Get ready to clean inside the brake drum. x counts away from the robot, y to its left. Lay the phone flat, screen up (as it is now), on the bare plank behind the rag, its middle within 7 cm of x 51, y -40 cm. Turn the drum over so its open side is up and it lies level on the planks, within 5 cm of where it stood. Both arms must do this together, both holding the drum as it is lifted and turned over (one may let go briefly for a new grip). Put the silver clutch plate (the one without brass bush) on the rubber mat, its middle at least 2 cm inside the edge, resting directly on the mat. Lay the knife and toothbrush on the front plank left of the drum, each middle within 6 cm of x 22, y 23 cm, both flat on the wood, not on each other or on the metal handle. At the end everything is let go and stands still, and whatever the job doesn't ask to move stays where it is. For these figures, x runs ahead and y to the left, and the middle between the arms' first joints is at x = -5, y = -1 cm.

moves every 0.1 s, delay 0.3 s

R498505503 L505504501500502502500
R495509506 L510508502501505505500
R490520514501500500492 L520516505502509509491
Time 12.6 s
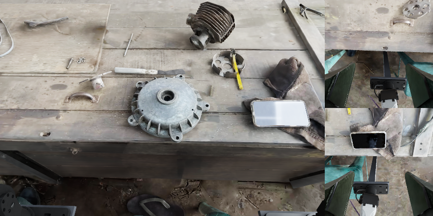C555 R591549321502589547600499497087 L412547327499587549600502498087

R484525520502500500492 L527517507505513514491
R487520519504501500495 L521509507508510513494
R488517522506503499493 L517506510510509514493
R488518524507504499493 L516508512510509515493
R488518523507503499495 L516509511509508514500
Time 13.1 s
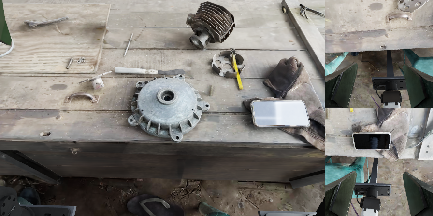C555 R587558324499591542600501500080 L421556327500590545599508485079

R487520524507503499492 L520510512509510515493
R487520527507503499493 L519509513510510515493
R488519526506503499495 L517507512510510514495
R487522527506503499493 L518508512510510514493
R487527529505504499493 L518508514510511515493
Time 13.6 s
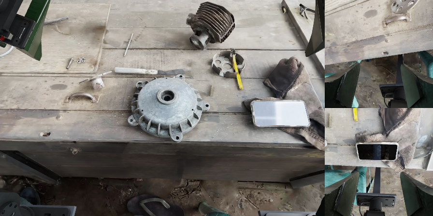C555 R582568331499590544600501500069 L431564329494587548592523469068

R487528527504503499495 L518508512510511514495
R486528529504503499493 L519510514509512515493
R486528530505503499493 L519514515509512516493
R487525527504503499500 L518514515508511515495
R486528527504503500493 L516518516507511516493
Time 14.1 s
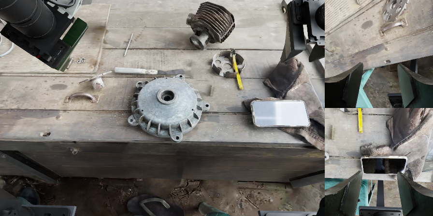C555 R576579339499589546600501500059 L441572331490584554581539456058

R486529528504503500493 L514520517507512516494
R487527526504503500500 L512518515507511515500
R487528525504503499500 L510521515507513516500
R488525523504503499500 L507521516507513516500
R489522521504503499500 L506520516507513515500
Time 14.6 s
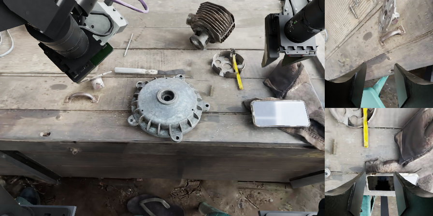C555 R570591347499588547600501500047 L449581333486579559565553445047

R491519518504503499500 L504517515507511513500
R493516515503503499500 L503511514507509511500
R495513513503503499500 L502508513507508509500
R496511511502502500500 L501506512506507508500
R496510508 L500505510505506508500
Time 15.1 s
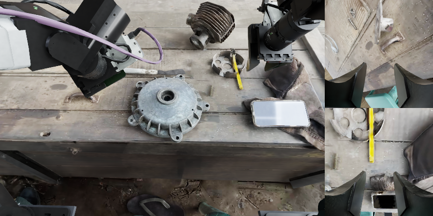C555 R566601354500587549600500499047 L451592336484575564547563438047

R496510507 L500505508504505507500
R496511506 L500505507504504507500
R495512505 L500506506504504507500
R496510505 L500504506503503507500
R497508503 L500501505503502505500
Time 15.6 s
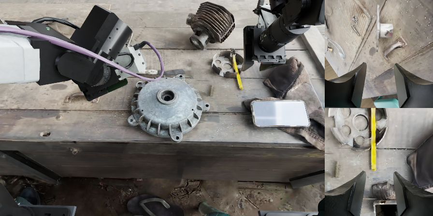C555 R565604357500586551600501499047 L451596338485572567538567437047

R498505502 L500498504503501504500
R499504502 L499497503503501504500
R499504501 L498498502502501504500
R499504501 L498498502502501504500
R499504500 L498499501502500503500
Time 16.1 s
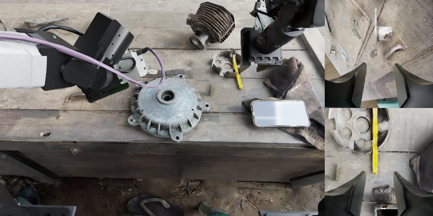C555 R564606358500586551600501499047 L452598339485571569534569436047

R500503500 L499499501
hold
hold
hold
hold
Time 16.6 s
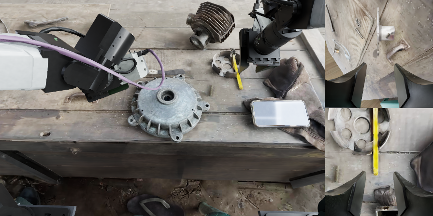C555 R563607358501586551600501498047 L451597340483569570532571437047

hold
R497506501 L500504505
R495511502 L499508510
R493518503500499500492 L498512517500499500490
R493520503500499500492 L497513520500500499490
R494515504501500500494 L497509518500500498494
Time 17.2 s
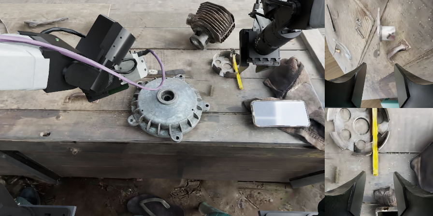C555 R563608359501586551600500497047 L452598340482569570531572438047

R497511504502500500495 L500506516501501497495
R498508505 L503506514501501496495
R499507504 L503508513500502496500
R499507503 L502508511499501496500
R500507502 L502507510499502496500
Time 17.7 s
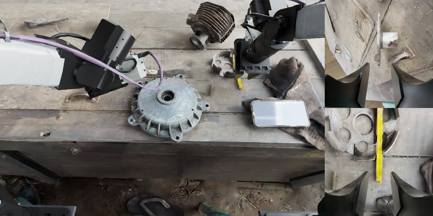C555 R561615358501587550600500498037 L450602345480568570530573438035

R499507502 L503507510499502496500
R499506502 L503507509499502496500
R499505502 L503506508499502496500
R499504502 L504505507499502496500
R499502502 L504504506499502496500
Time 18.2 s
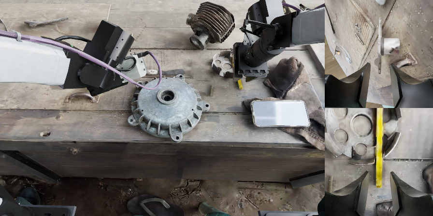C555 R561618359501586550600500498036 L449605348479568570530573438034

L504503504499502496500
L504502504499501496500
L503502503499501496500
L503502503499501496500
L503501503499501497500
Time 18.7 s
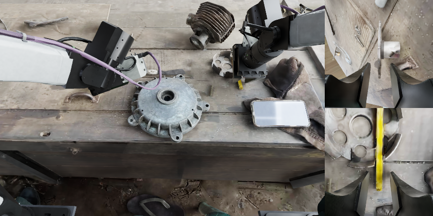C555 R561620359501586551600500498036 L449606350480568571530573439034

L503500502
L503500502
L502498502
L501498502
L501497502
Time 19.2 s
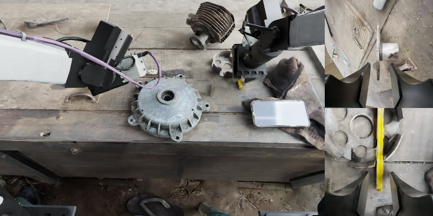C555 R561620359501586551600500498036 L449607350482569570531571437034

L501497502
L500497502
hold
hold
hold
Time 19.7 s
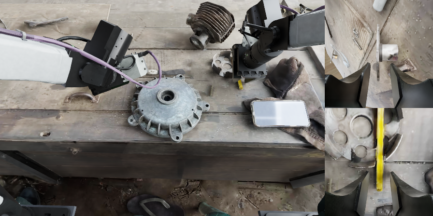C555 R561620359501586551600500498036 L450606350483569570531571437034

hold
R500502500
R500503500
R500503500
R501503499
R501503498
R501503498
R501503498499500500465 L500500499500500500467
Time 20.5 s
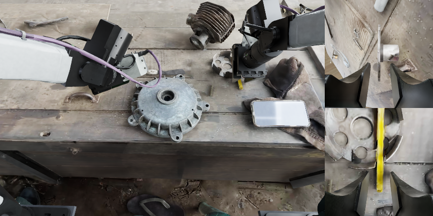C555 R561620360501586552600500498036 L450606351483569570532571437034

R501503497499500500465 L500500499500500500467
R500503497499500500482 L500500499500500500483
R500503496499500500490
R500503496498500500490
R500503496498500500490
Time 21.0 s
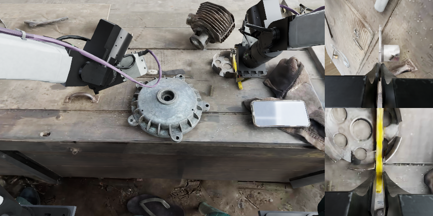C555 R561620360501585552600500498011 L450606351483569570532571437003

R500499498500500500490 L500498499
R499495500502500500490 L500496499
R499484504506500500490 L499490499
R499474507510500500490 L499485499
R499459507509499500490 L497472501500502500498
R499445507508499501490 L495459503501503499498
R497433505507497500490 L486454509502505499498
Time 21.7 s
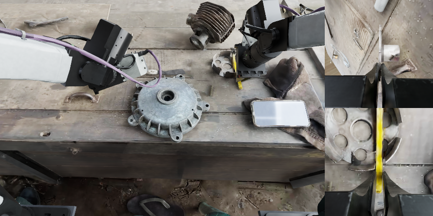C555 R561620360502585553600499498011 L450606351483570570531571437003

R494425504507495500490 L478454513504506499498
R494434502506495500490 L479464511503506500498
R487441493503489499490 L478475511502507500498
R481447486501483498490 L479481513502508500498
R478450484501480498490 L481481514503508499498
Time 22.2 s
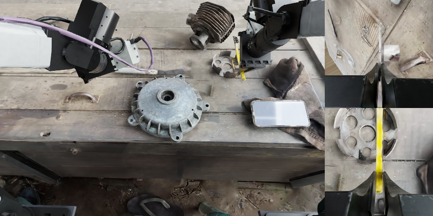C555 R560607362501582557600500498011 L445598353484571569531570435003

R469456483502479499490 L480480516505507499498
R462462483502479500490 L483479517506508498498
R456469481502479500490 L483479519507509498498
R467471487503483501490 L490478517508508498498
R468473489503484502490 L490476519510508498498
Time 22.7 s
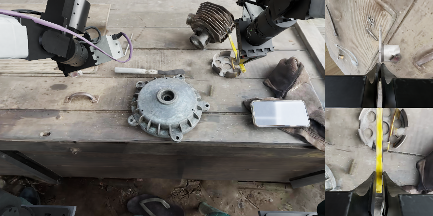C555 R553598357495584555599497514011 L434597356486574566527567431003

R466473490504484502490 L490476520510508497498
R459474488504481502490 L486475523511508497498
R463475490504483502490 L488475521511506497498
R463477490503483502490 L489475522511507498498
R463479491502483502490 L490475524511508498498
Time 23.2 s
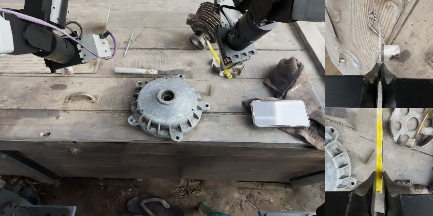C555 R539597351487585550595496532011 L426598359490576564524565428003

R457482489502481501490 L486475527511508498498
R464486490501484501490 L489474526511507498498
R464490489500484501490 L489475528511507499498
R464491488499483500490 L490478530510509499498
R456490487499481500490 L486480531509509499498
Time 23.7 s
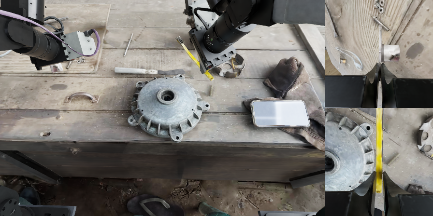C555 R524595346477585548587495549011 L417597362492576565522565427003

R463489489500483501490 L488480527509507499498
R464490488500483501490 L488479527510508499498
R464490488499483501490 L489480527509509499498
R457490487499481501490 L485480529509509499498
R464489488499483501490 L488481526509507499498
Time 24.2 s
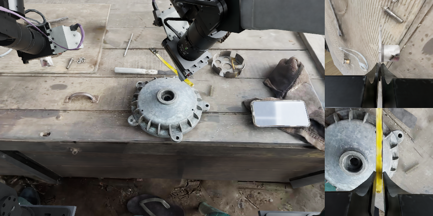C555 R510597341471586542577495564011 L409596366495575566520565427003

R465491486499483501490 L488481524509508499498
R464491486498482500490 L489482525508509499498
R457491484498480501490 L485482527508509499498
R464491485498483501490 L487482523508508500498
R466492483498483500490 L488484521507508500498
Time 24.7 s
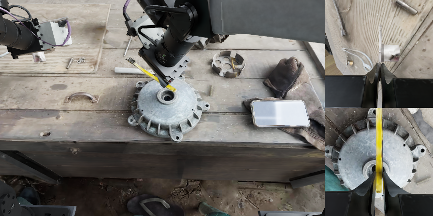C555 R497598337466587535565495576011 L401595371498574567518566427003

R465492484498482500490 L488485521506509500498
R458493483498480500490 L484486524506509499498
R468493484498483500490 L488486520505508499498
R470499483497482500490 L490492518505508499498
R471503483497481500490 L493497517505509499498
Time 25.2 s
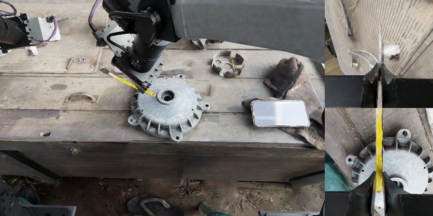C555 R482599333462588527550495586011 L393594376501573569515568428003

R467505484497480500490 L492501518505509499498
R467513482497478499490 L493506516505508499498
R470518482496477499490 L496507516506506500498
R478514485497481500490 L501501517508506500498
R484513488497483501490 L504496517509506500498
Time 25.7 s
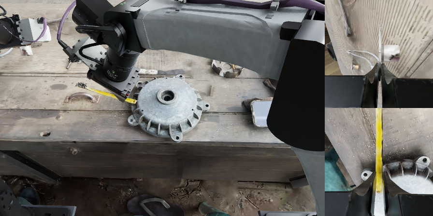C555 R469604328459589518534496594011 L386598379504574567513566426003

R487509490497484501490 L504495516510505500498
R485507492498485502490 L504496514509505500498
R485506493498486503490 L504498512508504500498
R488504492498488502490 L504499511507504500498
R490501493498490503490 L504499510507504500498
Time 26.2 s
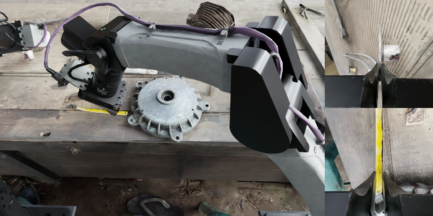C555 R462614324460591508517499599011 L385602381505574567512566426003

R491498495499492504490 L504498511507504500498
R493500495499493503490 L504498510507504500498
R493502495498494503490 L504498510507504499498
R494505495498495503490 L504499510507504499498
R495507495498495502490 L504500510507504499498
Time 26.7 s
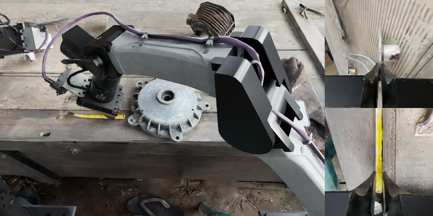C555 R460618324460591505510499600011 L385604381505574567512567426003

R496506495498495502490 L504499510507504500498
R497505494498495501490 L504499509506504499498
R498504494498495501490 L505499509506504499498
R499504494498495501490 L505499509506504499498
R499504494498495501490 L505499509506504499498
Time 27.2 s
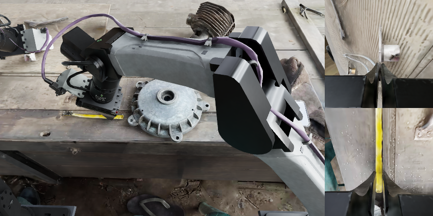C555 R459619324458591505509499600011 L385605381505573568512567427003

R499503493497495500490 L505499508505504499498
R500502493497496500490 L505498507505504499498
R500501494497497500490 L504498506504503500498
R501501495 L503497504503502500498
R501501496 L502497503
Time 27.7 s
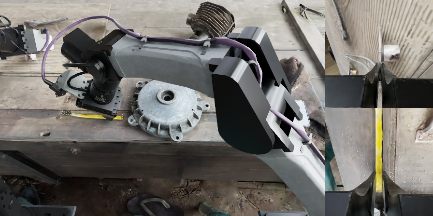C555 R458620324457590504507499600011 L385605382506571570511569428003

R501501497 L501497502
R501501497 L500497501
R501501498 L499497500
R501501498 L499498500
R501501498 L499498500
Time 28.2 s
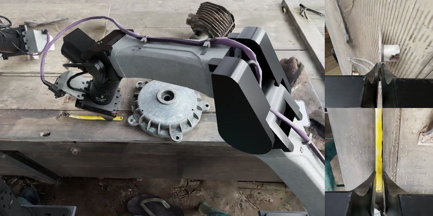C555 R458620323456590502504499600011 L386605383509569571510571430003

L499498500
L498498500
L498498500
L499498500
L499498500
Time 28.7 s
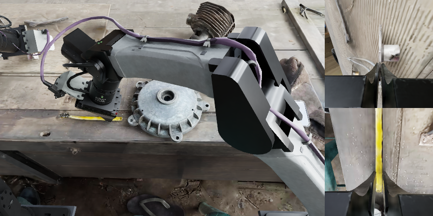C555 R458620323456590501504500600011 L386605383509569572510571430003

L499498500
L499498500
L499498500
L499498500
L499498500
R501501500500501499514 L499498500500500500532
R501501500500501499514 L498498500500499500532
R501501500500501499513 L499499500500500500524
R501501504
R501501505 L500501497
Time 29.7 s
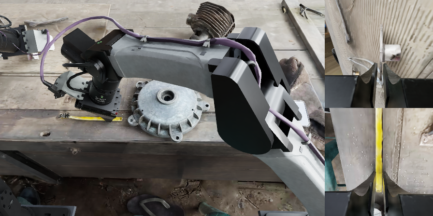C555 R458620322456590501504501600017 L386605384508569572509571431021

R501501505 L501501497
R500501504 L501501498
R501494504 L501500496
R500487504 L501499495
R503472504501503500500 L500495491
R505458503501506501500 L500492488
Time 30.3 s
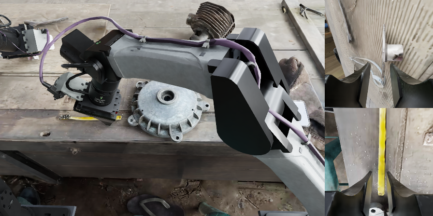C555 R458620321457590500504502600024 L386604384508568573509572431034

R504458503502505502500 L500492488
R507452504502512503500 L500490483
R511444504502519503500 L500491477496500499500
R515433505503525504500 L501489473496500498500
R517420507505528506500 L501486470496500498500
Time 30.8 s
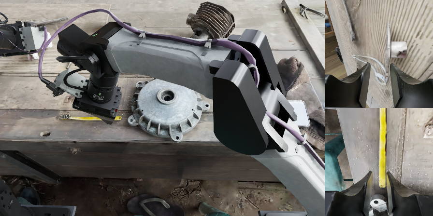C555 R460617320461592499508505600024 L385601384507567574508573432034

R511425508506522508540 L503495475496500498500
R515430508506523507540 L510501474494501497500
R520438507504525506540 L516506472492502495500
R529444507503528504524 L526509474489503494500
R535445507504530504518 L534509478488504493500
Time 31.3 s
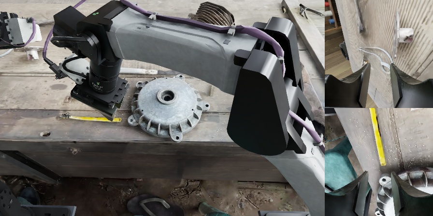C555 R465606320465593507533505594051 L383591379505565576508575435034

R541450507504531505506 L541513482486505493500
R543456507504532505500 L545515486485505493500
R544463507505532505500 L543512488486503493500
R542468509506531506500 L538509489487501493500
R541471510507531506500 L536511488486500494505
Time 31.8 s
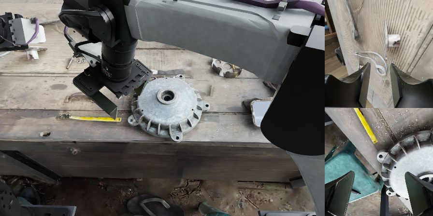C555 R477598320473595515561505579087 L392591374511571570506569428034

R539471512508531507500 L535513487486499494505
R538471513509531508500 L536515487485499494505
R539472512509531507500 L536519487484500494500
R540473511509531507500 L535520487483500495500
R540474511509531506500 L534524487482499495500
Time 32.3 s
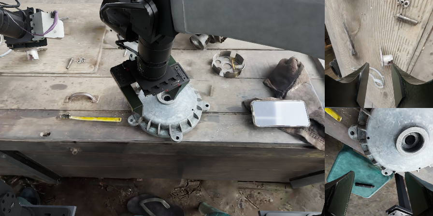C555 R496597319486597520586502551087 L408590374519576563505563422038

R542476510508531506500 L534528486481499495500
R542477510508531505500 L534528485481499495500
R544479508509530505500 L534527485481500495500
R544480507510530504500 L534525485481500496500
R543480506512529504500 L534525485481500496505
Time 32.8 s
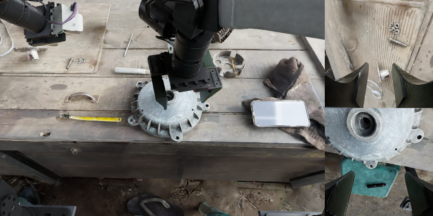C555 R512596320496597524599500516087 L422590375526580555503556417040

R542480507514529504500 L535525484481500496505
R542481507516529504500 L535526483480500496500
R542482509517530504500 L535526483480500496500
R541482510517530504500 L535526483480500496500
R541483511518530503500 L535526482480500496500
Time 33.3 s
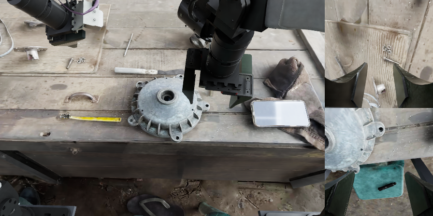C555 R529596319507596526598498480087 L437591375532584545502547412044

R542484510517529503500 L536526481479501495500
R543484509517529502500 L537525481479501495500
R543484510518529502500 L538525480479502495505
R544485509518529502500 L539525478479502495505
R544487508518529501500 L539526477479502495500
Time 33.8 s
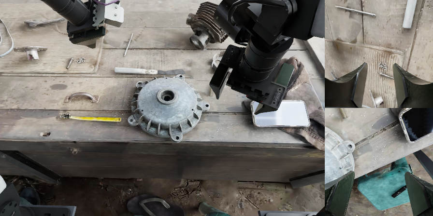C555 R545596319519594530584500446087 L450592376536587535500538407044

R544488508517529501500 L538526477479502495500
R541491508517529500500 L538527477478501495500
R540494508517529500500 L537527477478501496500
R538498507517529500500 L537528476478501496500
R537500508518529499500 L537529474478502497500
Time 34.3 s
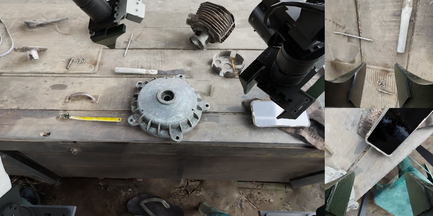C555 R561597319531591529560505420087 L465593376541587526497530405048

R532502508518527499500 L533529473477502497500
R527502509518525499500 L527529474478502497500
R523500510517521499500 L520529473479501498500
R519498511516518498500 L514528473479500499500
R516497510515515498500 L512526474481500499500
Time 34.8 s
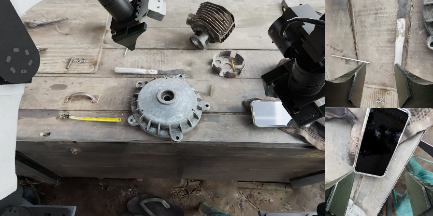C555 R574603318541588523529511405087 L479595376547587516493521403048

R514498509513512498500 L511525475482500499500
R513498507511510498500 L509526474482500500500
R513498507510509498500 L509525476483501500500
R512499507509509497500 L508526476484501500500
R513500506509509497500 L508526476483501500500
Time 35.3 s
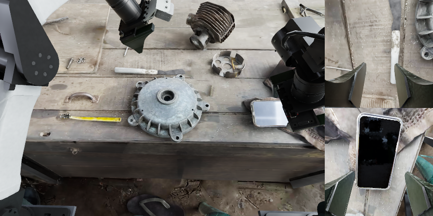C555 R578606319546586521511518402087 L484597375549587509492515401048

R511498505508507497500 L506525476484500501500
R510495505508505497500 L505525477484500501500
R509493506508503497500 L503525476485500501500
R508493505507503497500 L503524477485500501500
R508493504506502497500 L502524478486499501500
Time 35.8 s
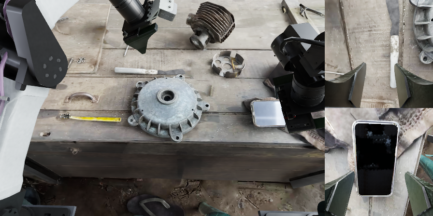C555 R580609319547586520503521402087 L487598375550586507491513401048

R508492504506502497500 L502524478486499501500
R507492503506501498500 L501522480487500501500
R504492503505501499500 L500517485490500501500
R502492503504500500500 L499511490493500501500
R500495503 L499503495497500501500
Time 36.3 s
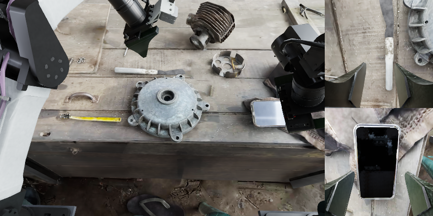C555 R581609320549585521501523403087 L487601372550586502491507401048

R500498501 L499498499
L500496501
L501496503
L501496504
L501497504
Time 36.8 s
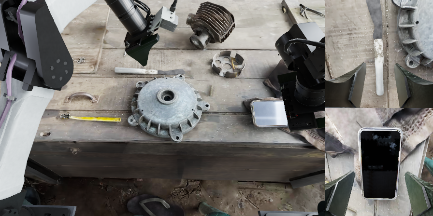C555 R582608321550583523500527404087 L487605368549587494491498400048

hold
hold
hold
hold
hold
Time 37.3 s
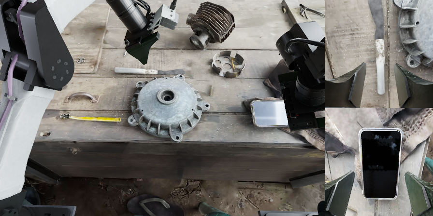C555 R582607321550583524500527404087 L487604369549587495491499400048

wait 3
R498504500 L499507500500499500500
R498509500498500501500 L498514500500498500500
R497512501 L498522500501497500500
R497515501497500501500 L501516506505496498500
R497515499496500501500 L504497513510496496500
R497515499496500501500 L505492516511497496496
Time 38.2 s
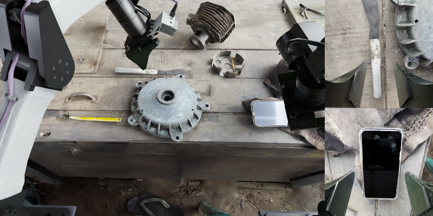C555 R582607321550583524500528404087 L486611366547588489492493401048

R498514499497500501500 L504495514509498497500
R498515499497500501500 L503495512508498497500
R498514499496500501500 L503493511508498497500
R498514499496500501500 L502493511508498498500
R497514499497500501500 L502495510507499498500
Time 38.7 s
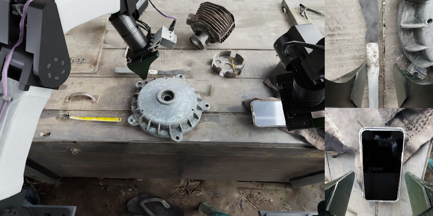C555 R582609322550583524500528404087 L486619366547588490494492401045

R497514500497500501500 L502497510507499498500
R497516500497500501500 L502499509506499498500
R498517501497500501500 L501500509506499498500
R498514500497500501500 L501500509506499499500
R498512499497500501500 L501500508505499499500
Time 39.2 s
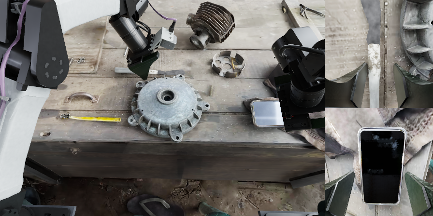C555 R582611322550583524500527404087 L486619366548587492494494400045

R498512498497500501500 L501500508505499499500
R498512498497500501500 L501500507505499499500
R498511498497500501500 L501500507505499499500
R498511498497500501500 L501500507504499499500
R498510498497500501500 L501500507504499499500
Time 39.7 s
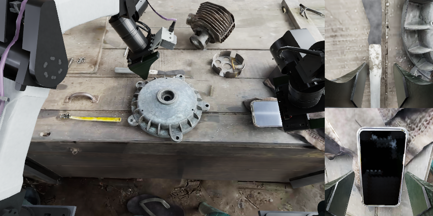C555 R582612323550583524500527404087 L487619367548587493494495400045

R498508498 L500500507504499499500
R498504500 L500500506504499499500
R498504500 L500499505503499500500
R498504499 L500499505
R498504500 L500499504
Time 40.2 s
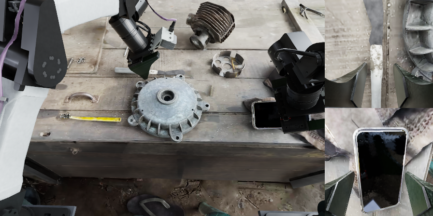C555 R582614322550584522501525403087 L487619367549587494494496400045

R498504500 L499499503
R498504500 L499499502
R498504500 L498499501
R498504499 L498499501
R498504499 L498499501
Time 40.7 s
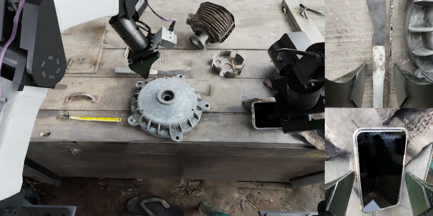C555 R582614322550584522501525403087 L487619368550587496495498400045

R498500499 L498499501
R498497498 L498499500
R498487495 L498499500
R498478493 L498499500
R498479494 L498499500
R498480497
R499485500
R499489501
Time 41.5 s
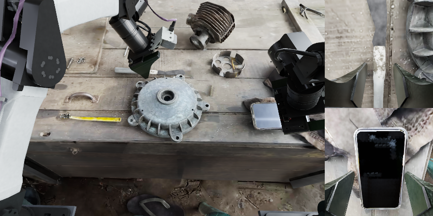C555 R582614321550584521501523403087 L487619368550587496495499400045

R499492502
R499494503
R499494503
R499494503
R499494502
R500494501
R500494501
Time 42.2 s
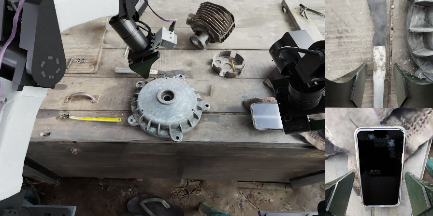C555 R582613321549584521501524403087 L487619368550587496495499400045

R500494501
R500494501
R500494501
R500495501
R500496500
R500497499
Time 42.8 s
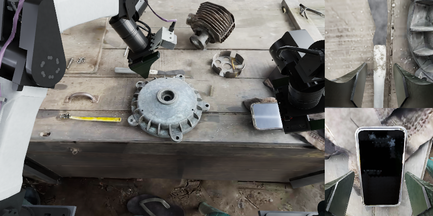C555 R582613321549584521501524403087 L487619368549587497495499400045

R500498499
hold
hold
hold
hold
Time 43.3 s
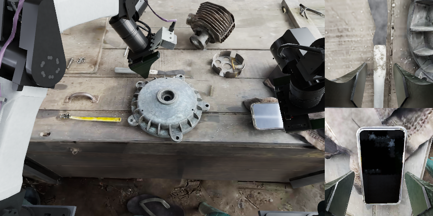C555 R582612321549584521500524403087 L487619368549587497495499400045

R500501499500499500500
R499502497499498499500
R499503496
R500505496
R501506496
R501506496
R501506496
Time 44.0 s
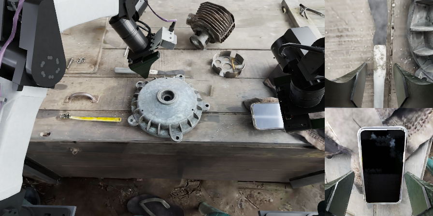C555 R582611321549584522500525403087 L487619368549587497495499400045

R501506496
R500506496
R500506497
R500504499
hold
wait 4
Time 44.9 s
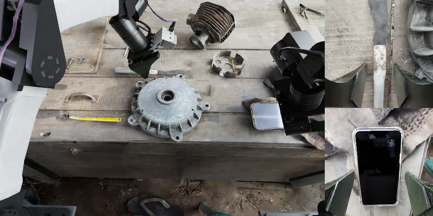C555 R582613320549584521500524403087 L487619368549587497495499400045

hold
hold
hold
R501502499
R501503499
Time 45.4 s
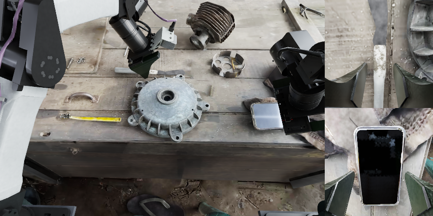C555 R581613321549584522501524403087 L487619368549587497495499400045

R501504500
R501504501
R501504502
R501505502
R501505502
R501506501
R501506501
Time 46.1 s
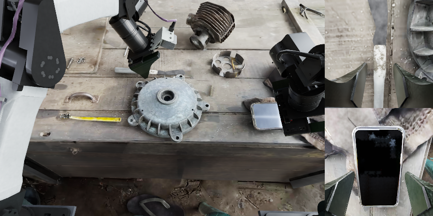C555 R581614321549584522501525403087 L487619368549587497495499400045

R501506501
R501505500
R501504500
R501503500
R501503500
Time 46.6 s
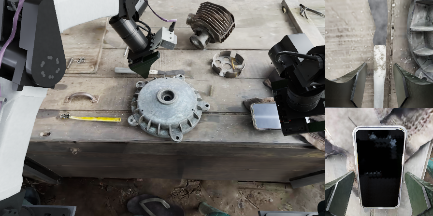C555 R581615321549584522502525403087 L487619368549587497495499400045

R501502500
hold
hold
hold
R500500500500500500460 L500500500500500500460
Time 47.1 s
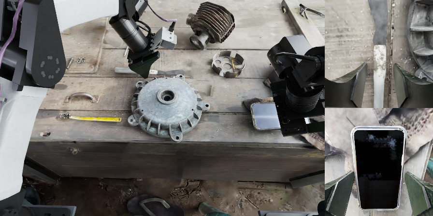C555 R581615321549584521502524403087 L487619368549587497495499400045

R500500500500500500460 L500500500500500499460
R500500500500500500460 L500500500500500500473
R500500500500500500460 L501500500500500500481
R500500500500500500460 L501500500500500500481
L500499501500500500481
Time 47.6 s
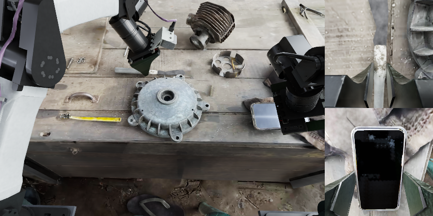C555 R582615321550584522502524403079 L487619368549587497495499400020

R500495500 L499496501
R500490500 L497493501
R500475501500497499490 L492483500
R500459501500494498490 L487473499
R501438506500487496490 L477459498501501499490
R501424510501480495490 L469448497
R503431518500477494490 L464450488501503499490
R506446522498476492490 L466458479500504499490
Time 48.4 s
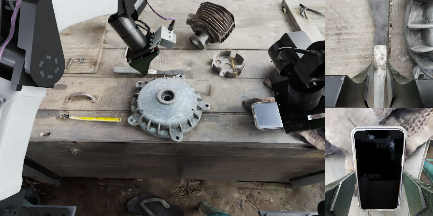C555 R582612321550584521505521402079 L485617368548587496495498400021

R507464520497479493490 L474473474498505500490
R509477527497481493490 L478490467495505500490
R509485536498482494490 L481501465495504500490
R507487547499482495490 L479506463495504500490
R503485543503486498490 L486502477498503499490
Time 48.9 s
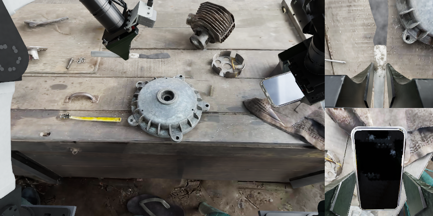C555 R582592329548581534531520407079 L473599365549587501496504400021

R502483547506485499490 L488497484502503497490
R502483550506484500490 L487499482502503497490
R504484558506482499490 L484502475501503497490
R502484551507485500490 L489501484502503497490
R501484551508485500490 L490500485503503497490
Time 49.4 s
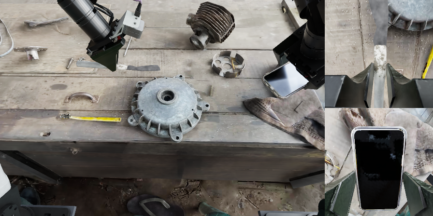C555 R585593340548581535549509413079 L465599352547588495494498400021

R501482553507484500490 L489502483503503497490
R503482562508482499490 L485503476501503498490
R502482552508485500490 L488501483502503498490
R502482551508484499490 L489501484502503498490
R503481553507483499490 L487503481501503498490
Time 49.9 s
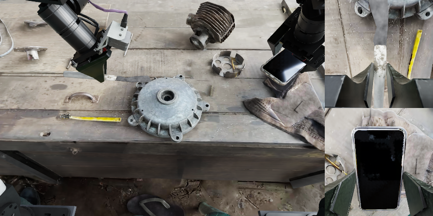C555 R587594354543581540563504423079 L458599342547588495493498400021

R504481562508482499490 L484504475500503498490
R503482552508485500490 L488503482501503498490
R503482550508485500490 L488502481501503497490
R503481552507483499490 L488503478500503497490
R504480560508482499490 L484505472499503498490
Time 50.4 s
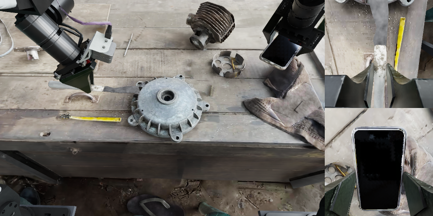C555 R589595370538580546576501435079 L452599333547588495492499400021

R503483547507485499490 L489503479500503498490
R503491542504484500490 L488507477499504498490
R503496542502482500490 L485513472498504498490
R503497546503482500490 L484516469497504498490
R502510532499487502490 L488518475498504498490
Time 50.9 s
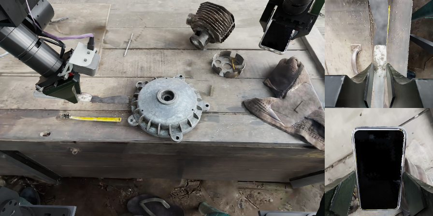C555 R591595386533578553586499449079 L446599325548588497492502400021

R500521518494491505490 L492520483499504498490
R498527511492494507490 L494523487499504498490
R498518508495496507490 L496519494500503498490
R498516504496497507490 L498518498501503498490
R498510504499498506490 L499518500501503498490
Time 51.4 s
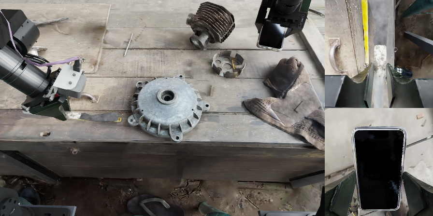C555 R592603397526582551592495461079 L439604314548588495490499400021

R499506509501498506490 L499520499500502498490
R499506509502499506490 L499519499
R500505510502499506490 L500518499
R500499509503499505490 L500514499
R500497510504499505490 L501514499
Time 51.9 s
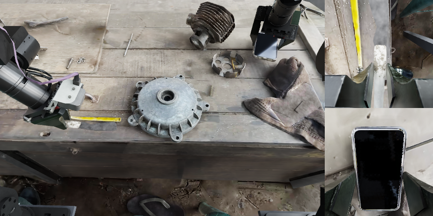C555 R592615396522588542593494463079 L438610312548588495489500401021

R499495510505499504490 L501515500498502498490
R499496510505499504490 L501517498498502498490
R499499510505499504490 L502518498497502498490
R499501510506499504490 L502518497496501498490
R499503511506499504490 L502518498496501498490
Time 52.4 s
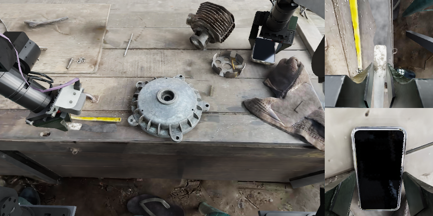C555 R592618396521589540593494463079 L437613313548588497488502401021

R499501509505499504490 L502515497496501498490
R499500508504499504490 L502513497496501498490
R499500507503499504490 L502510497496501498490
R499500506503499504490 L502510496496501498490
R499500506503499504490 L502510495496501498490
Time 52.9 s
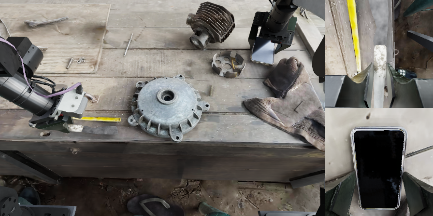C555 R592619397521588542593495463079 L437616313548588497488503401021

R499500506503499504490 L502510495495501498490
R499500506503499503490 L501509496496501499490
R500499505503499502490 L501505498
R499499504
R499498502
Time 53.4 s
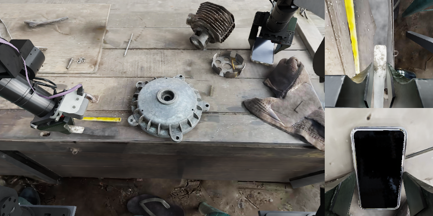C555 R592620397519589542593497463079 L438618312549587495488501401021

hold
hold
R500499500500500500514 L500500499500500500519
R500499500500500500509 L500500499500500500519
R500498500500500500509 L500500499500500500517
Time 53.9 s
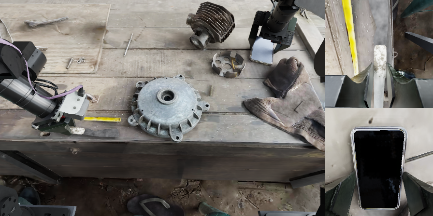C555 R592620398518588544593499464079 L438619312549587494487500401021

hold
hold
hold
hold
L500498500
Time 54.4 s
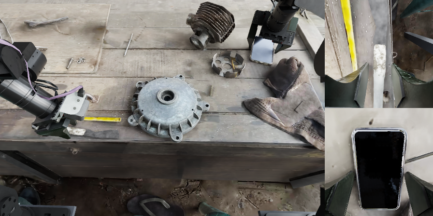C555 R592620399518588545593500464087 L438619312549587493487500401038

L500496501
R500492499 L500491501
R500486499 L500487501
R498471498501498500500 L501480501
R497461496502496501500 L503473501
R497469493500496501500 L503474500
R495458490504489502500 L506477498499498498500
R493445488508483504500 L509480495498496496500
R494448490509485503500 L509482496498496496500
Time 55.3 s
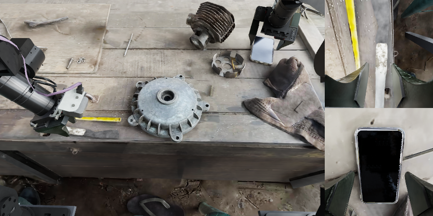C555 R592616398517588544594499465087 L438616313549587495487501401038

R492444494513482504494 L512482498499494495500
R488449494514479504494 L514482499499492493500
R481459484513475506492 L518483499500490491500
R477461482515473506500 L520485500501489490500
R472467479517472507495 L522488501501489490505
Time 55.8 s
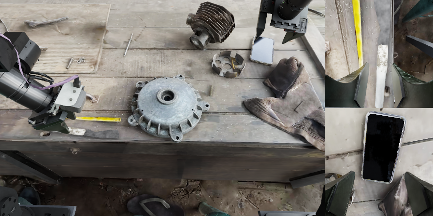C555 R590604392506588548598504481084 L440612313553585497490502400038

R468470479518472507500 L523490503502489489505
R475475490516479505500 L518492505502491492500
R474478491516479505500 L517491506502491492500
R472482488517478505500 L518490508503490491500
R475484487514482504500 L516492506503492492500
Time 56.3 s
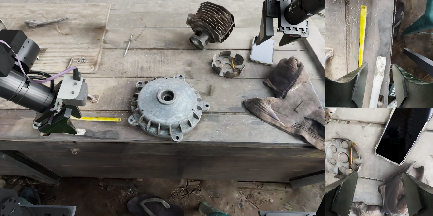C555 R581599379483583552599514510076 L446609312561579503502503400043

R472481485515480505493 L517491507503492492500
R470479486517478506493 L519490508504491491500
R474481487515481505495 L516490508504492492500
R470482484515479506500 L518489508504492492506
R467482481516477506500 L521488511504491491506
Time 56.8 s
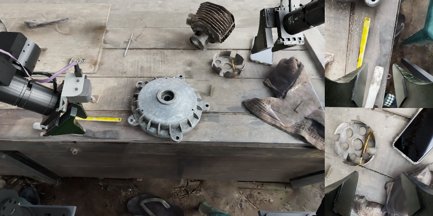C555 R575600371467577554593518531071 L451609312567574509511502401043

R470484483514480505500 L518490509504493492500
R467483481514479506494 L519489510504491491500
R464484479516477506494 L520488512505490490500
R470486481513480506500 L518488511505492492500
R467485478514478506500 L518487512506492491500
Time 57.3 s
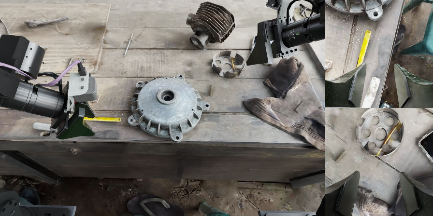C555 R567600362451570552583520552068 L456608312571569515519502402048

R466485477515476507500 L519486514506491490500
R470487479513480506500 L516488512506492491500
R467487476513478507493 L517487513506491491500
R466487474514477507493 L518486515507490490500
R470487477512480506500 L515487514507492492500
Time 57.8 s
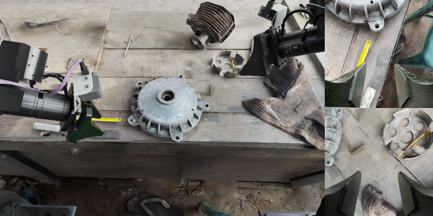C555 R558601353437563545569519570064 L461608311574563522528501404048

R468489474512479507500 L514487517507490492500
R467491471513477508500 L515486519508488492500
R472493473510480507500 L512487517508489493500
R472495474511480507495 L512486519509489493500
R474495477511481507500 L510485521509488493500
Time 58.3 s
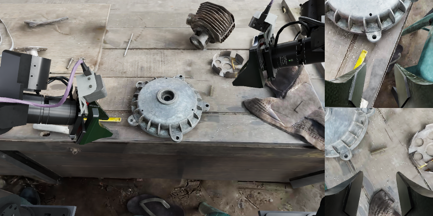C555 R549601344425556535551515585057 L466608311578556527534498406048

R474499474510481507500 L511486520509489493500
R479495482508485507500 L508485519509490494500
R483495485508486506500 L507484520509490494500
R485497486507488506500 L507484519509491494500
R485501484505488506500 L507485518509492495500
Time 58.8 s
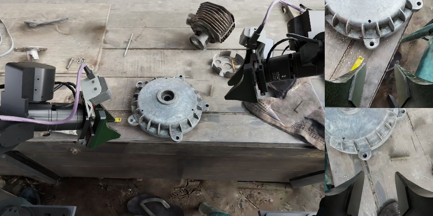C555 R541604335416550523532510594053 L470610311579552533540496409048

R485503483503489506500 L507485517509492495500
R486503485502490505500 L506485517508492495500
R486505485501490505500 L506486517508492495500
R487507484500490505500 L505487517507493496500
R487508482499491505500 L506487516507493496500
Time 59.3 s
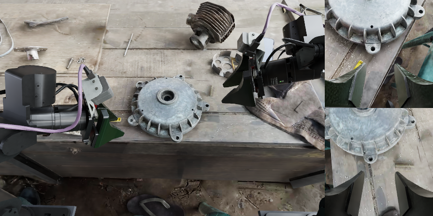C555 R539604333413546518521502598053 L472609312579548537544496410048

R489506483498493505500 L504488515507493497500
R490503485497494504500 L503489514506494497500
R492501488497495504500 L502489514506494497500
R492500489496496504500 L502488515506495498500
R492500490496496504500 L502489514506495498500
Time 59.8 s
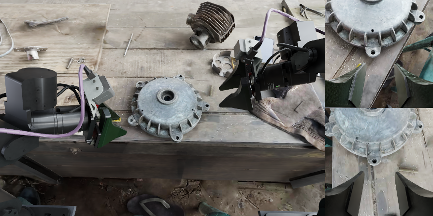C555 R537606331411544514515498599053 L473609312580546540547496412048

R492499490496497504500 L502490512505496498500
R493499491496497503500 L502491510505497498500
R496499493497498503500 L501493507503498499500
R498500496 L501496504
L501498501
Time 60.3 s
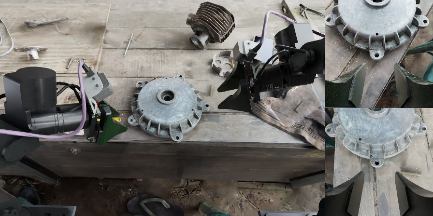C555 R536606330410543511512499599053 L473607315578543544550498413048

L501498501
hold
hold
hold
hold
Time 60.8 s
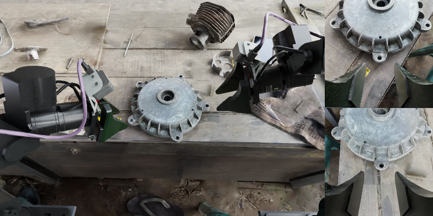C555 R534606329409541509510502599053 L474606316578542546551500414048

hold
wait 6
R500504501 L500505499500501499505
R499507502501500502500 L501509500501501498505
R497516503501499505500 L502517501503501495505
R496521503502498507500 L503521499505501493500
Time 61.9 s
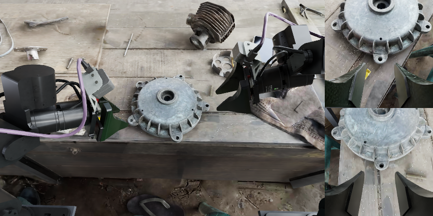C555 R534606329409541509510502599053 L474606316578542547551500414049

R496517502502498506500 L502517497504501493500
R494511503504499505500 L505505501506501493500
R493505505505499503500 L509494506508501493500
R490503504504500503500 L510496504505502495500
R489502503 L510498501503501496500
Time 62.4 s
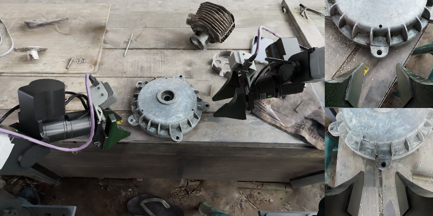C555 R533613328408538506509506599053 L474615316578542546552498414054

R489501500 L508496500502501497500
R490499501500500501494 L509495501502501497492
R490499501500501501494 L508494504502500498492
R491500500 L508495505502500498495
R492500500 L507495505
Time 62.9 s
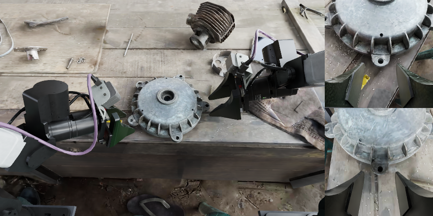C555 R531614330407535507508501600052 L477616318580537547551499414053

R493500501 L505497504
R495500502 L504497504
R496501501 L503497503
R498501501 L502497503502498499500
R498502500 L501497502
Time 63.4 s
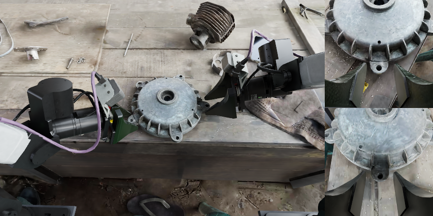C555 R528614330406534507508501600047 L479615319582536545549499413047

R499502500 L501498502
R499502500 L500498502
hold
hold
hold
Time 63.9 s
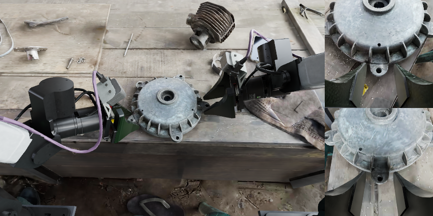C555 R527613330406534507508502600047 L480614319581536546549499413047

L499502498
L499503498
L499503497
L499503497
L499503497
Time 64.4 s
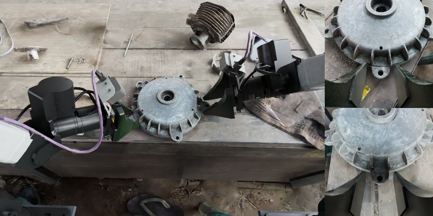C555 R527614330407535508509502600047 L480613320581534547550500414047

L499503498
L499502498
hold
hold
hold
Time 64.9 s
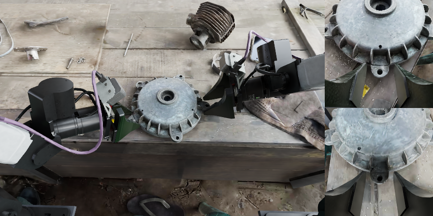C555 R527614330407535508509502600047 L480614320581535547550500414047

hold
L500502500
L500503500
L500503500
hold
hold
L501498501
L500499501
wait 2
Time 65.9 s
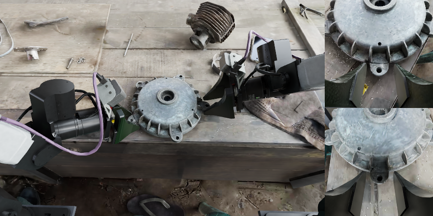C555 R527614330407535508509502600047 L480615319581535547550499414047

hold
hold
hold
hold
R500500499499499500460 L500500501500500500460
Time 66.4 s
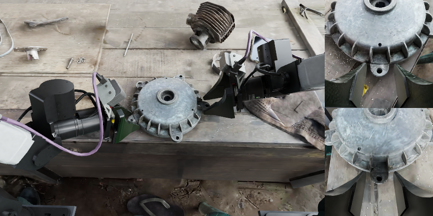C555 R527614330407535508509501600047 L480615320581535547550500414047

R500500499499499500460 L500500501500500500460
R500500499499500500470 L500500500500500500470
R500500500500500500470 L500500500500500500470
R499500500500500500470 L500500500500500500470
hold
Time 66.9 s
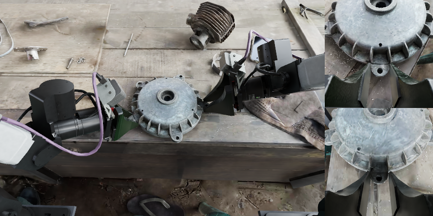C555 R527614330407535508509501600031 L480615320581535547550500414031

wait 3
R493484502493501499490 L501484507495501493490
R487468503486503498490 L503469515489502487490
R481454505480505498490 L503457519485505480490
R476444506476507501490 L504447523483505476490
R476442505474508505490 L502446521483507473490
R476442505474509508490 L500447520483508472490
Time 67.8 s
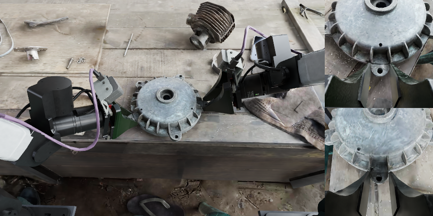C555 R526612331408539508511507599031 L479614321583534545550493413031

R476444506474509512490 L499449521483510472490
R476446507473510513490 L497449522483511473490
R477449508472510515490 L497448525483511476490
R477449510472510516490 L497450525482510478490
R478448514473509518490 L499451525480509481490
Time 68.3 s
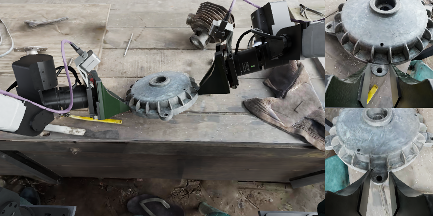C555 R522599335411544510527533591031 L474606328590524536544458420032

R479448518474508519490 L500453524479507483490
R483443522476506522490 L502449522478503485490
R486437524479506524490 L506444519478500485490
R490435522482506525490 L509441513479495485490
R492432522486506525490 L511437510481491485490
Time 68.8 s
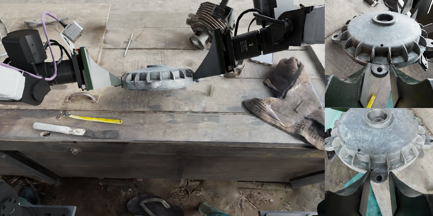C555 R519591340411543515541563565031 L470595340594512531531431434032

R493433521490508524490 L512434508485487486490
R494433518492509523490 L513430506489484487490
R494435515496512522490 L514429503492484488490
R494438510498515520490 L515432500494484488490
R494439508501518518490 L516436498495487488490
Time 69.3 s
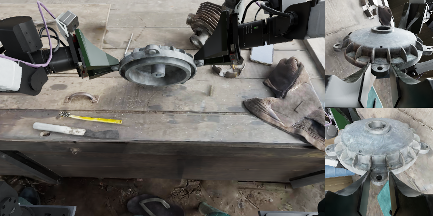C555 R520583346410536523542585532031 L469587347589512543528410466031

R494437511505522516490 L516438496496489488490
R494436514508524515490 L516439496497490488490
R492436514510525514490 L516438497498490489490
R491436514510525513490 L515438498499490489490
R491435514510525513490 L516438498500490489490
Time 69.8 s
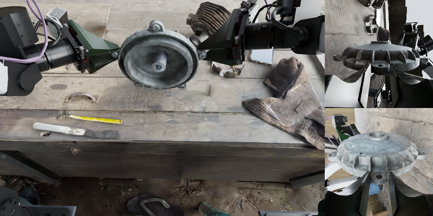C555 R523580348415534540538593503031 L470581349575519563530405494031

R491435515510525512490 L518437500500490489490
R491435515508524512490 L519435501500489490490
R490437514505522511490 L520436503498490490490
R489435514510515513490 L520431504504495489490
R487432515515508514490 L519427504510499488490
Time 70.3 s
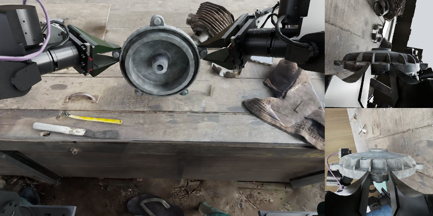C555 R524581348435543562539590478031 L470583349560535572529407521031

R486427517520503515490 L518422505516502487490
R485422518523501516490 L518417507520503486490
R484419520525500516490 L518414509522504486490
R484418520525500516490 L518413509523504486490
R485421520525499516490 L518416509522504486490
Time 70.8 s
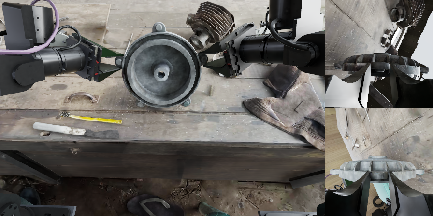C555 R525585346448555565538583460031 L470588347551550570530413540031

R485428519523499515490 L517424508520505486490
R485442517514504513490 L519438506511501487490
R485455516505507511490 L521452506501499489490
R486463516498510509490 L523460507494498490490
R487474514494510509490 L524470507490500491490
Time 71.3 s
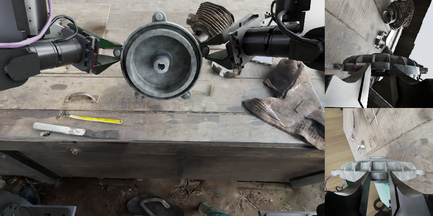C555 R526579348449551569536586463031 L470581349549546574529411536031

R486486511489508508490 L524483507486503491490
R486499509485507508490 L524496505481505491490
R485506508482505507490 L522503503478507492490
R485508508481504507490 L521504500476508491490
R486507507481503506490 L520503498475509490490
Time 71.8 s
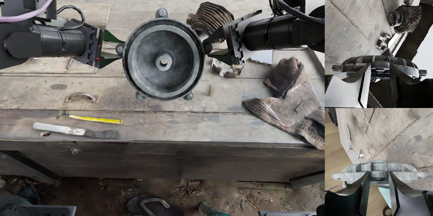C555 R528578348461564566532577445031 L472581350544559567528420553031

R487507506481503505490 L519502495475509490490
R488510504480503504490 L518504493474509490490
R489516502478502503490 L518508489472508491490
R491522499476502503490 L517512485470508491490
R492531494474501504490 L516516480468507493490
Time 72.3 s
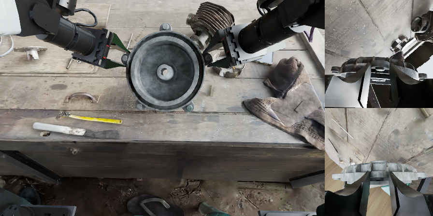C555 R529586346468583546527555421031 L473591352543579545532441574032

R493537489472500505490 L516519474467506493490
R494541485471499507490 L513521469467504495490
R494541483472498508490 L510519467468503495490
R495538482475498508490 L509515468471502495490
R496526484481498507490 L510504471477501494490
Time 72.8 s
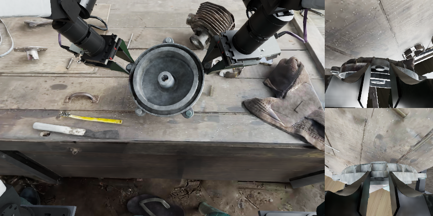C555 R529594345474593524523530407031 L474602353540590519536465587032

R497522486484498507490 L509501473479501493490
R499521486485498507490 L508500474480500493490
R500523486484498508490 L507502475480500493490
R500524485484497507490 L505503474480500493490
R500522485485497507490 L505501475480499493490
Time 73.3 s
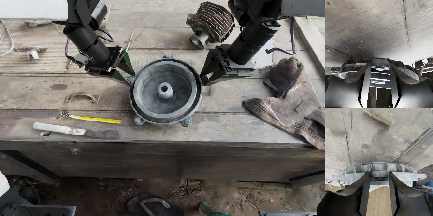C555 R529603343471595509521515403031 L474610350536593504537481591032

R500523484485497507490 L504503474480500493490
R501525483484497506490 L503506474480499493490
R502527482484497506490 L502508473479499494490
R502527482484497505490 L501510472479499494490
R501526481484497504490 L501510472480500495490
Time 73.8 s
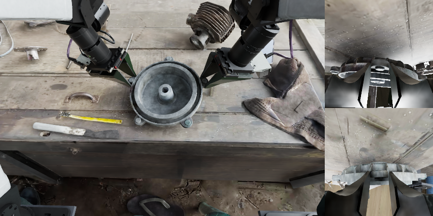C555 R530606343468595505521512403031 L474611350536593500537485592032

R501525481485497503490 L500511472480500495490
R501524481486497503490 L500511472481500496490
R501524481486497503490 L500510472481500496490
R501524481486497503490 L500510472481500496490
R501524481486497503490 L500510471481500496490
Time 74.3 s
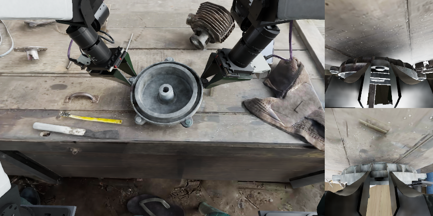C555 R530607344466594502520510403031 L475611350538593499537487592032

R500522481487497502490 L500510471482500497490
R499520480489497500490 L499510471484501499490
R499518480490497499490 L498510471485501501490
R499518480490497499490 L498510471485501502490
R499518480490497499490 L498510471485502502490
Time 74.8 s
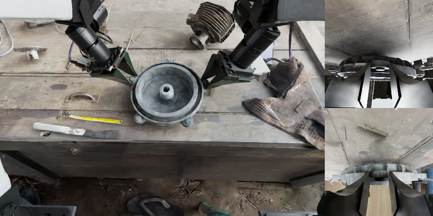C555 R531608344463593500520508402031 L475611351542591496535488593032

R497514481490497500490 L500506472485501501490
R495510483490497501490 L502501473485501500490
R493505484490497502490 L504496474485501499490
R490500486490497503490 L507490474485501498490
R489497486491497504490 L508487475486501497490
R488494487492497505490 L509484476487501497490
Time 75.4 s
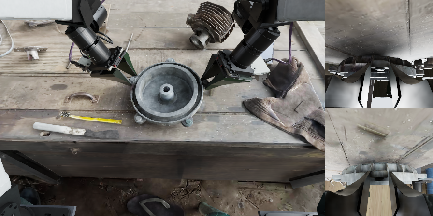C555 R531608344463593499519507402031 L475611351543590495535488593032

R488494488494497505490 L509483476488501497490
R488494489494497505490 L508483478489501497490
R488494490495497505490 L508482479490501496490
R488494491496497505490 L508482479491501496490
R490499492496497504490 L506487481491501497490
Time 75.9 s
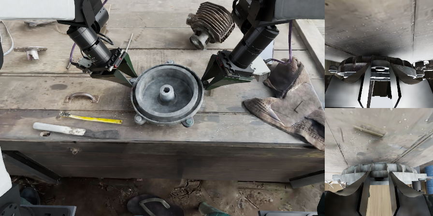C555 R531608343464593495519503402031 L475612350542590491535493593032

R492503493496497503490 L504491483491501498490
R494505494496497503490 L503494484492501499490
R495507495497497502490 L502496485492501499490
R496510495497497502490 L501499486493501499490
R497512495497497501490 L500501487493501500490
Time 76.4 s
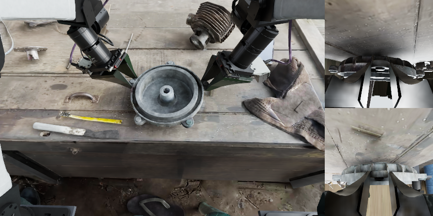C555 R531609343464593494520501402031 L475612349542590490535494593032

R498513495497497501490 L500502487493501500490
R499515495497497501490 L499504487493501501490
R499516495497497500490 L498506487493501501490
R499516495497497500490 L498506487493501501490
R499516495497497500490 L498506487493501501490
R499516495497497500490 L498506487493501501490
R499516495497497500490 L498506487493501501490
R499516495497497500490 L498506487494501501490
R499516495497497500490 L498506487494501501490
R499516495498497500490 L498506487494501501490
R499516495498497500490 L498506487494501501490
R500508498499498500522 L499503493497501501522
R500500500500500500522 L500500500500500500522
R501499501500500500520 L498499500500500500520
R508501502 L492499502502500503500
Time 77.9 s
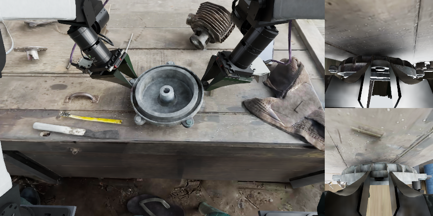C555 R531609343463593493519501402032 L475612349542590489535495593032

R515503501500501494500 L490497503502500504500
R520505500500501493500 L489494503502500504500
R525499500500501492500 L484488504503500504500
R529494500500501492500 L480482505503501504500
R533481495500501492500 L476470501504501504500
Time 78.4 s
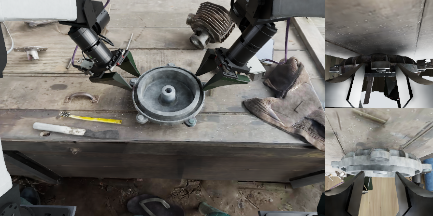C555 R527605343457590493521503402052 L477612348545588487535496594052

R537472489500501492500 L473460495504501505500
R536463479500500492500 L469453486505502506500
R534457473500500491500 L468442481506502507500
R528473477499500491500 L473451486508503507500
R524490484498500491500 L477467491508503507500
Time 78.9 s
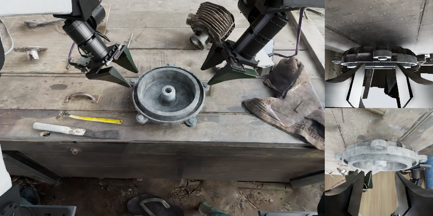C555 R530598343456590494520503402052 L475606347547587484534499594052

R522507490497500491500 L480485495506502507500
R522513494497501491500 L481494497505502508500
R521512497498501491500 L481494499506502508500
R521513497498501491500 L481494500506502508500
R519512497498501491500 L482495500506502507500
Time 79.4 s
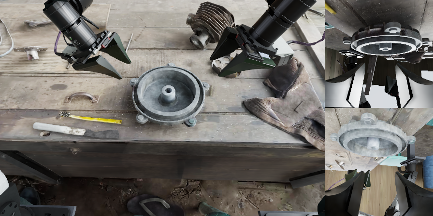C555 R533586338456590495521504402052 L472594344548586485534498594052

R515512497499500492500 L485497501506501507500
R511511497499499493500 L489501501504501507500
R508509498499500495500 L492505500502501506500
R505505499500500496500 L495508500500500505500
R503503500 L497506500
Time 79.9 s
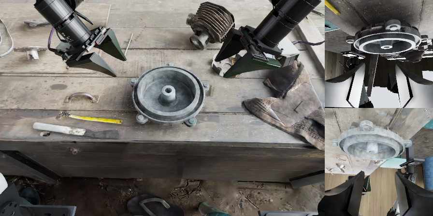C555 R536587337459591494520502402052 L469591343546588488535494594052

L499505500
L501503500
L501503500
L501503500
L501502500
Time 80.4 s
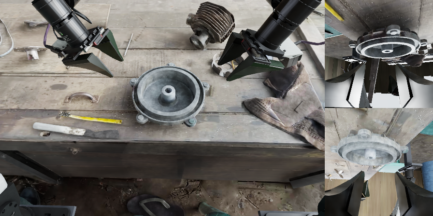C555 R538589337463593493520501402052 L467592344542590490536494593052

L501502500
L501502500
L501502500
L501502500
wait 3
L501500501
L501500501
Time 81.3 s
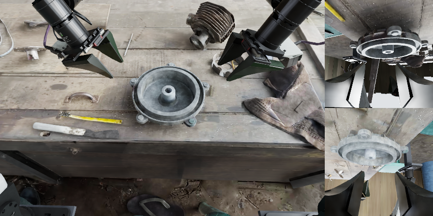C555 R538589337463593493520501402052 L467592343541590489536495593052

hold
hold
hold
hold
hold
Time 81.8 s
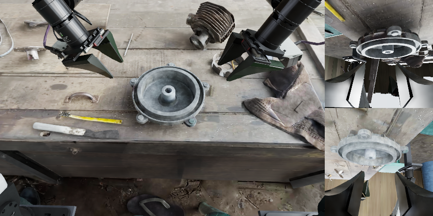C555 R538589337463593493520501402052 L467592343541590489535495593052

hold
hold
hold
hold
hold
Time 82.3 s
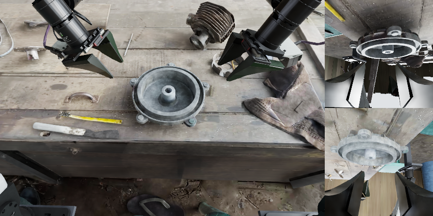C555 R538589337463593493520501402052 L467592343541590489535495593052

done
